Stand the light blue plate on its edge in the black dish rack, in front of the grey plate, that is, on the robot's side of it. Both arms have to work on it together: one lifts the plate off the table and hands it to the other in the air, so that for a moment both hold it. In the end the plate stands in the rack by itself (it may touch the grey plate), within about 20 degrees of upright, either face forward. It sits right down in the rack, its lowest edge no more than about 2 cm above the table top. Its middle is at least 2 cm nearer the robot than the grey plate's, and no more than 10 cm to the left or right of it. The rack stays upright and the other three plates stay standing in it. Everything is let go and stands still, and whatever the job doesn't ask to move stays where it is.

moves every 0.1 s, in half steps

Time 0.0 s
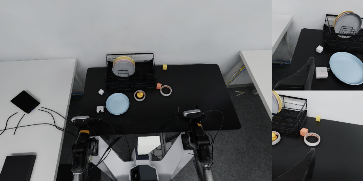C562 R575706332497534594598484508100 L429705324501536593600492502099

R500500500493500500500 L501502502493500500500
R500500500486500500500 L501502502486502500500
R496492505474498501500 L506504506471504500500
R492484510467496501500 L510504508462508501500
R484472523462494501500 L515508512457512504500
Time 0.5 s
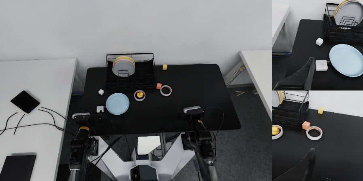C562 R574705333496546589598486511100 L430706324502548588600493501099

R478464532461492502500 L519514514456514506500
R468458543463490503500 L522516514459516508500
R459456551466488506500 L522518514462518511500
R466468542474490508500 L517514511472514509500
R459472544478488507500 L517514511475514509500
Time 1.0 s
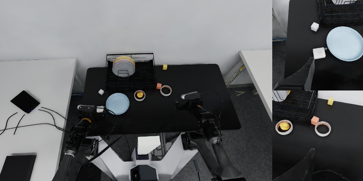C562 R567696342489567573597493522100 L434710327508572569599499490099

R453474548477486506500 L519516511476514511500
R454474550478488507500 L519516511478514510500
R448474552481486508500 L519516514477514513500
R442478553481484508500 L521518513477516516500
R444480549483484507500 L522518512478516514500
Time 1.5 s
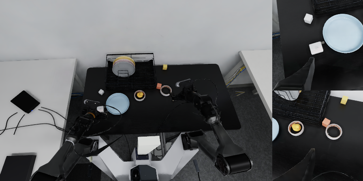C562 R557691353479576562595501531100 L438714329508583556597505478099

R441482549484484508487 L522520512481518515485
R436486548484484508487 L525522512481518518485
R438486544486484507494 L524522511482518517492
R433490544486484507487 L524522511483518518484
R429492545487482509487 L525524512484520520485
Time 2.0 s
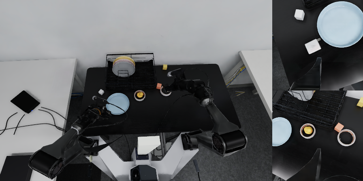C562 R545688363469581550591509540079 L443719331505590544592512463074

R433492540487484509493 L524524511486518519493
R429494538487482509486 L527524511487520521484
R423494537487482509487 L528528510487520521484
R426496533489482509494 L528524510489520519492
R423498529489482509487 L528526510492520520484
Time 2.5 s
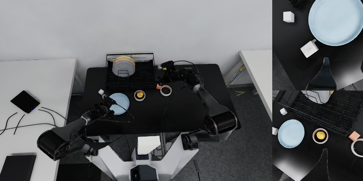C562 R532687371460582541586518548063 L449724333499594535584520449055

R420500527489480509487 L530528509493522522485
R425500524491482508493 L529526507494520521493
R421502522489480509486 L532528508496520522484
R417502519491480511487 L534530508496522522484
R419502515492480510494 L532530508497522521493
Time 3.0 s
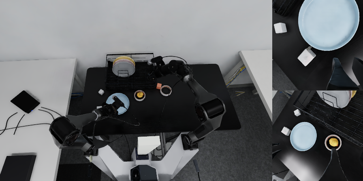C562 R517687377451582530578526557038 L456731334492594532570528435025

R417504512492480510500 L532532505499522520500
R415504509491478511500 L535534506500524522500
R420506505491480511500 L534532504501522519500
R423506500492480510500 L534534504501522516500
R428506497494480509500 L529534504503520515500
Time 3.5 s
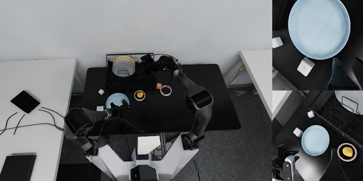C562 R499689380442579518567535566037 L463739334485593533551536422025

R437504496494482509500 L528532503503518512500
R446502495496484508500 L527526504501516509500
R459502496494488506500 L524520503502512506500
R465502494496490505500 L519520504501508504500
R471500493496492505500 L514520503502506503500
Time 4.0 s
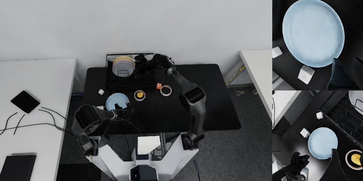C562 R491690380437577511560539570037 L467744334482592535541539418025

R474500493498492504500 L512520504
R477500494498492504500 L512518504501504502500
R477500494498492504500 L511518502500504500500
R477500494498492504500 L511518502500506500500
R481500493498494504500 L511514502
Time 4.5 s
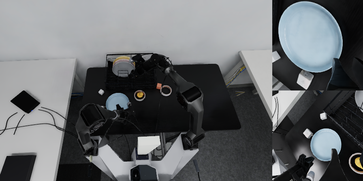C562 R487690379436576508557541571037 L468748335483592536537540416025

R486500493 L507510503
R491500494 L506506501
R492498496 L503504501
R492498496
R492498496
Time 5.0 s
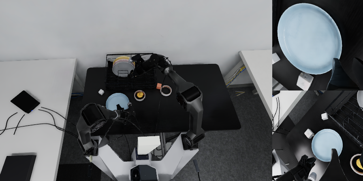C562 R486690379435576507556542571037 L469748335483592536537540416025

R495500496
R498500497
hold
hold
hold
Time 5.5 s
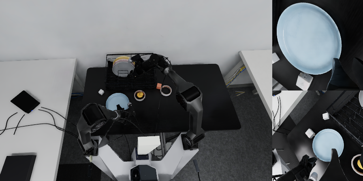C562 R485690379435575506555542572037 L469749335483592536537540416025

L504518509
L504532517503500498500
L505536518
L501532519
L497526517
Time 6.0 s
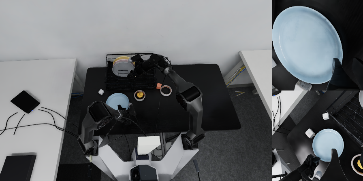C562 R485690379435575506555542572037 L470755337484591537536540416025

L494522513
L495518511
L495516511
L495516511
L495516511
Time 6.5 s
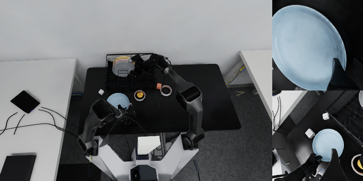C562 R485690379435575506555542572037 L469759339484592537536540416025

L494514509
L494508506
L496502505
L495500503502498499474
L495500503502498499474
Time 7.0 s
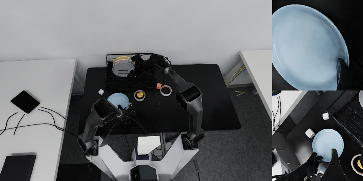C562 R485690379435575506555542572037 L469760340484591538537541417008

L496500501502498499489
L498502497498500501495
L495502496499502503495
L495502496499502503495
L496502498
L496502498
L496502498
L496500498
L496500498
L496502498
hold
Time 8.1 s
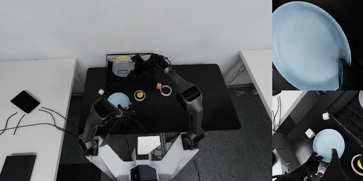C562 R485690379435575506555542572037 L469760340485591538538541417006

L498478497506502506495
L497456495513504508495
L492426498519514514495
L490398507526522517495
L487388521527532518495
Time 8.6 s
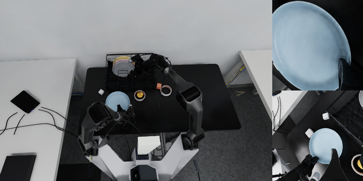C562 R485690379435575506555542572037 L467753337482588544526547416006

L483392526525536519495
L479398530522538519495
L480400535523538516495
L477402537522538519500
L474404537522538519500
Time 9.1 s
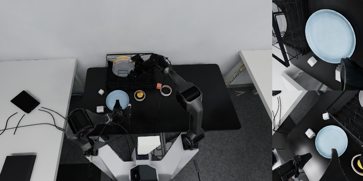C562 R485690379435575506555542572037 L463732342486578561492560421000

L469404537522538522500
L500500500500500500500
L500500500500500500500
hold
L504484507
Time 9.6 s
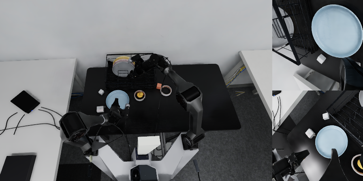C562 R485690379435575506555542572037 L460729343487576564480561423000

L504486507504500495500
L504486507504498495500
L504486507504498495500
L508490504502492492514
L509496503498486489509
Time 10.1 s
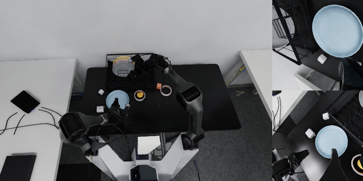C562 R485690379435575506555542572037 L460728343487576564481561423007

L517504501493474483512
L523512499488466479507
L527522494486462478513
L529526493483462478509
L533532492483462478500
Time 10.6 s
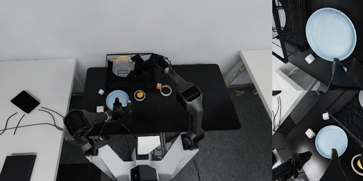C562 R485690379435575506555542572037 L463731343484582555504556417024

L539536493482462476500
L537544497483466478500
L533544502487468480500
L528542503491474482500
L525530505493480486500
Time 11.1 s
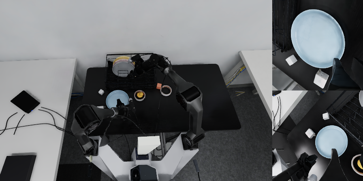C562 R485690379435575506555542572037 L468739341482589542528545415024

L519524507495486489500
L513522508497490492500
L510522508498492494500
L510520508500494493500
L511518509500496493500
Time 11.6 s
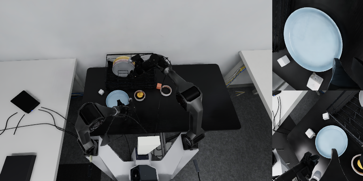C562 R485690379435575506555542572037 L469744342483591538535542416024

L511516509500496493500
L508514509
L510510508
L509506506
L509502506
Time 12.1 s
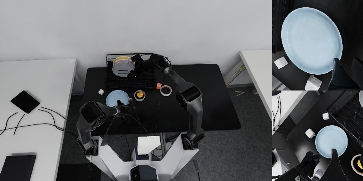C562 R485690379435575506555542572037 L469746342484591537537541416024

L509502506
L509502506
L509502506
L508500504
L505500504
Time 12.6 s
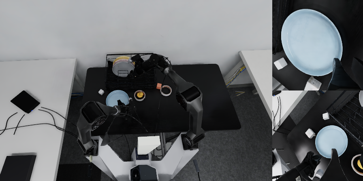C562 R485690379435575506555542572037 L470746343484591537537540417024

L504500502
hold
hold
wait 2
L494522502
L489540505
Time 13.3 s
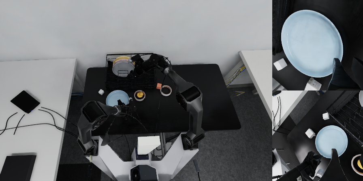C562 R485690379435575506555542572037 L470747343485591538538541417024

L486548504498500501500
L486540500
L486532500
L487528502
L488526503
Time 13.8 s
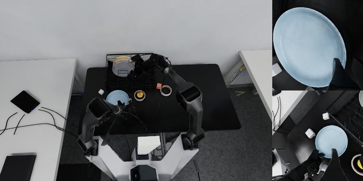C562 R485690379435575506555542572037 L469755345485592537538540417024

L489522502
L491520501
L492518503
L493516504
L495514503
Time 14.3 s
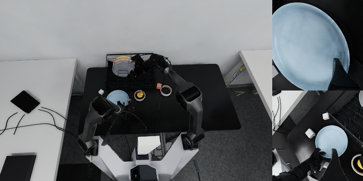C562 R485690379435575506555542572037 L468759346484592537537540416024

L497508502
L498504501
L498500501501500502476
L498500501501500502476
L498500501501500502490
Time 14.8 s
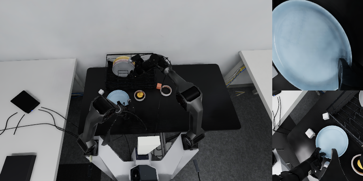C562 R485690379435575506555542572037 L468760346484592537538540417006

L499500498500502500494
L499500498500502500494
L499500498498502501494
hold
hold
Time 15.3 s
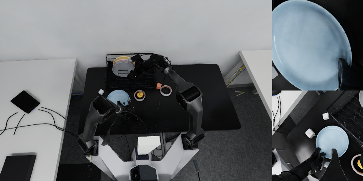C562 R485690379435575506555542572037 L468760347485592537537540416006

hold
hold
L502484484504500502494
L506468469508502504494
L505438446514506510494
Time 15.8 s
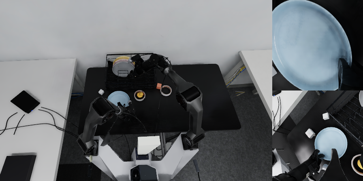C562 R485690379435575506555542572037 L469758342484591537535541416006

L503412436520510516494
L492398445525520519494
L481396457523528521494
L474404483522534519494
L473410503521536520494
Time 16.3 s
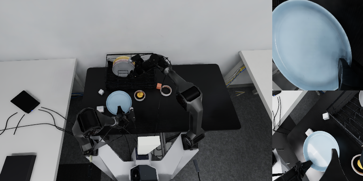C562 R485690379435575506555542572037 L468740332484584551513553416006

L472416523519536518494
L473418535521538520494
L469418544522538522494
L465416552523538523494
L461416557525534524494
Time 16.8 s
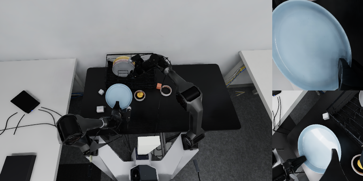C562 R485690379435575506555542572037 L463726338490577563484561423006

L459416558527534526494
L456414556528530527494
L453414555527530530494
L459424547525524527494
L465434538523520523494
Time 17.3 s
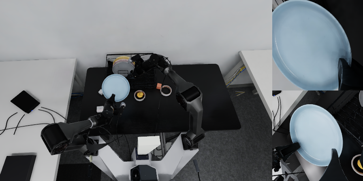C562 R485690379435575506555542572037 L454712348491565575457566438006

L479454523516512513494
L492470513511506505494
L498480508507502500494
L500484507506500498494
L500484507506500498494
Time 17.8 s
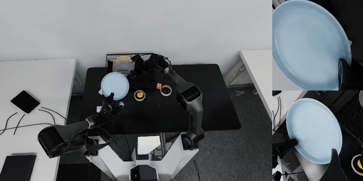C562 R485690379435575506555542572037 L452709350491563577451565442006

L500484507506500498494
L500486507
L501490504
L501492504
L501494502
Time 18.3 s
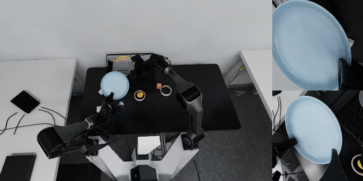C562 R485690379435575506555542572037 L452708350492561579451566443006

L501496502
L501496502
L499496503
hold
hold
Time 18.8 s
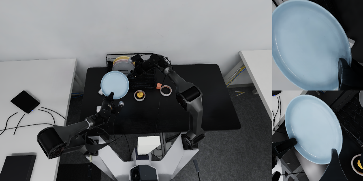C562 R485690379435575506555542572037 L452708350492561579452567443006

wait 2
R486514500506498498500
R474526501511498498500
R469532501513496498500
R472536504511498498500
R478532507506500498500
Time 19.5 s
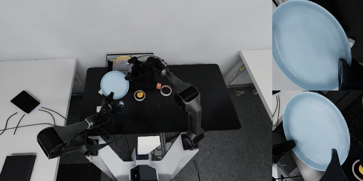C562 R481694378434575508554539575037 L452707350492561579452567443006

R484526508
R487522506
R487520506
R486518504
R484518506
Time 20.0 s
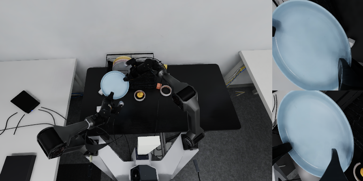C562 R478698378435575509554539574037 L452707350492561579452567443006

R487514506
R490506507
R493500507
R496496508504500499463
R497496507504500499463
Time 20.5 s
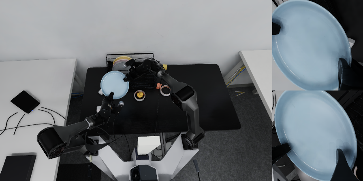C562 R477700379435575509555538574015 L452707350492561579452567443006

R496498505504500499479
R494498499503498501494
R494498499503498501494
R496500498503498501494
R496500498
R497500499
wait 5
L503502498
L503502498499500498524
L502502499499500498524
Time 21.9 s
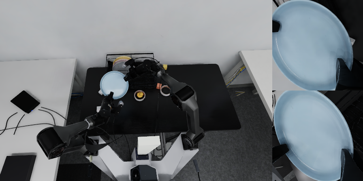C562 R476700379435575510553536576007 L452707351491561579452567443020

L502502499500500500517
R507500503494504499495
R507500503494504499495
R507498503494504499495
R506498501
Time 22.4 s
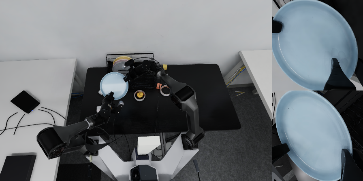C562 R476700379435575510554536576006 L452707350492561579453567443029

R503498501 L500492486500500500520
L501482473500500500520
R497488507506498498495 L498476465498500501540
R493480512514494496495 L496478464498498501540
R492472520523488487495 L495480467499498503536
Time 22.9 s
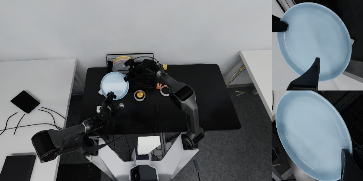C562 R477700380437577510553532579006 L453703345493560580453568445087

R489470524531484482495 L494480470499498503517
R490468528537484476495 L496482472498498504506
R494470531538486475495 L495484474
R499470539540492473495 L496488476
R503470544540496473495 L494490477
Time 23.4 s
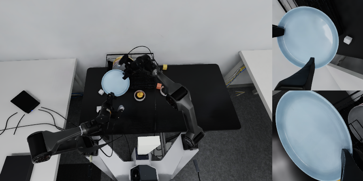C562 R475694386449583524546502589006 L454699340492560580452568444098

R506470549540498473495 L494490480
R507470550541500475495 L495490482
R508468552544504476495 L496492483
R508468555544506476495 L496494483
R506466556545506477495 L495496489
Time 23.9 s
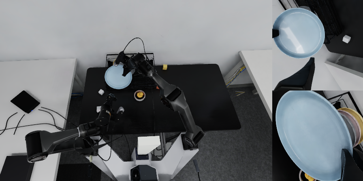C562 R477690396465581547543469585006 L454697337492560580452568444098

R506466556545506477495 L496500493
R503470555546504479495 L495502496
R499470553546502479495 L496502498
R497474538536500488495 L496502498
R490476535534498489495 L496502498
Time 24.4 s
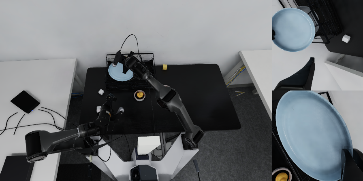C562 R479688406479571567537443573006 L454696337492560580452568444098

R486478533534496489495 L496502498
R484480530534494489495
R481484525529492490495
R480488521525490491495
R479492516522490493495
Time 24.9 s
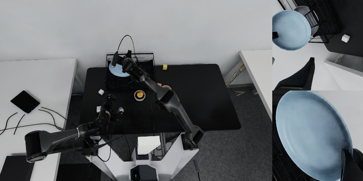C562 R477688410482562577530429564006 L454696337492560579452567444098

R478494514522490493495
R478494514522490493495
R481492511518492495495
R484490506512492497495
R489486502507494500495
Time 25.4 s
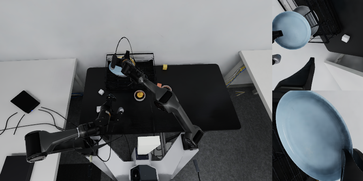C562 R475689412482556581524423559006 L453696337492560579452567444098

R491486501506496501495
R491484501506496501495
R491484501507496503495
R491486501507496503495
R493488500506496501495
R497488499
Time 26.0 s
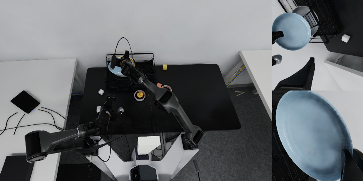C562 R474689413481555581523422558006 L453696337492560579452567444098

R500490500
R502492499
R502496499
R500498500
hold
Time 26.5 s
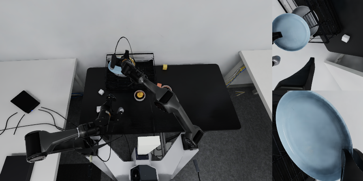C562 R474688412480554582523421557006 L453696337492560579452567444098

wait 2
R502514503498504501495
R505526504498506501495
R505536504498508501495
R506548506499508498495
R502548503498506497495
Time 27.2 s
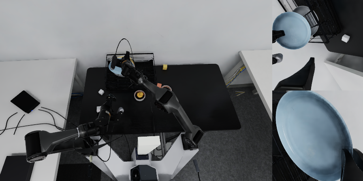C562 R475691413483553583526421556006 L453696337492560579452567444098

R501546502
R501544497
R501544497
R499546498
R499546498
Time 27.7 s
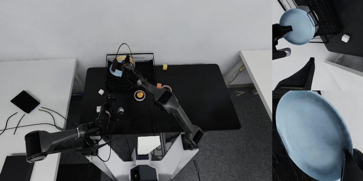C562 R475699413484554582526422557006 L453696337492560579452567444098

R500550500
R500556500
R501558502
R502560503
R504560502
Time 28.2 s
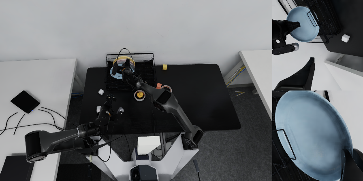C562 R474708412483554583526422556006 L453697337492560579452567444098

R505554504
R507546503
R507532503
R508528502
R508528502
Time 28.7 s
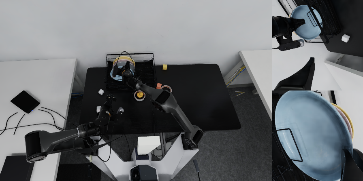C562 R474713412483554583526422556006 L453697337492560579452567444098

R509530503
R509534503
R509534503
R509530503
R511524502
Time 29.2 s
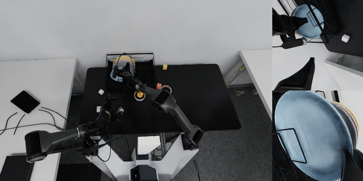C562 R474717412483553583526422556006 L453697337492560579452567444098

R511518502
R510516501
R508514502
R511514502
R508512502
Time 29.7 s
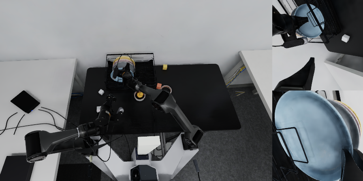C562 R474718412483554583526422556006 L453697337492560579452567444098

R507510500
R506506501
R506502501
R504502499
R503502501
hold
R503502501500500500523
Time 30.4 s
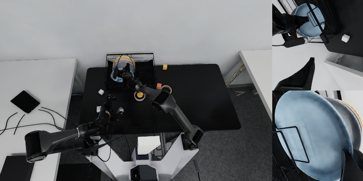C562 R474718412483554583525422556006 L453697337492560579452567444098

R503502501500500500523
R503502501500500500516
hold
hold
hold
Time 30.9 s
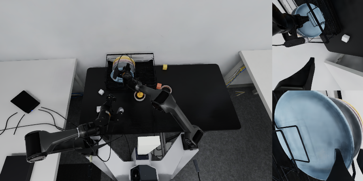C562 R474719412484554583525421556028 L453697337492560579452567444098

hold
R506486479500500500522
R509472460500500500522
R511444437501500502540
R506422422501498502540
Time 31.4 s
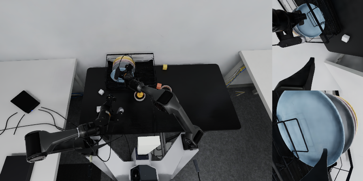C562 R478715408485554582526422557063 L453697337492560579452567444098

R499394433501498502537
R498378453500498500518
R498418475499500498506
R497460485
R494494492
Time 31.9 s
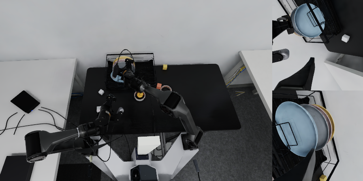C562 R478695400484553584526421555099 L453697337492560579452567444098

R494506494
R491504494
R491504494
R491504494
R492506496
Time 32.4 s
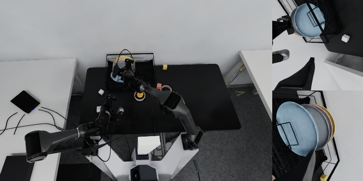C562 R478695400484553583526421556099 L453697337492560579452567444098

R496506498
R499504498
hold
hold
hold
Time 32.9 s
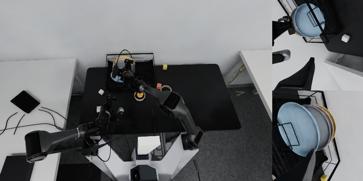C562 R477695399484554583526421556099 L453697337492560579452567444098

hold
hold
hold
hold
hold
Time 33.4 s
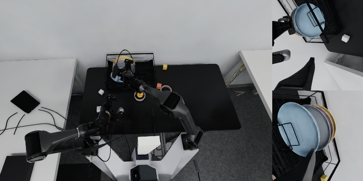C562 R477695399484554583526421556099 L453697337492560579452567444098

hold
hold
hold
hold
hold
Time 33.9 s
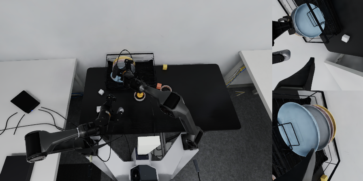C562 R477695399484554583526421556099 L453697337492560579452567444098

done
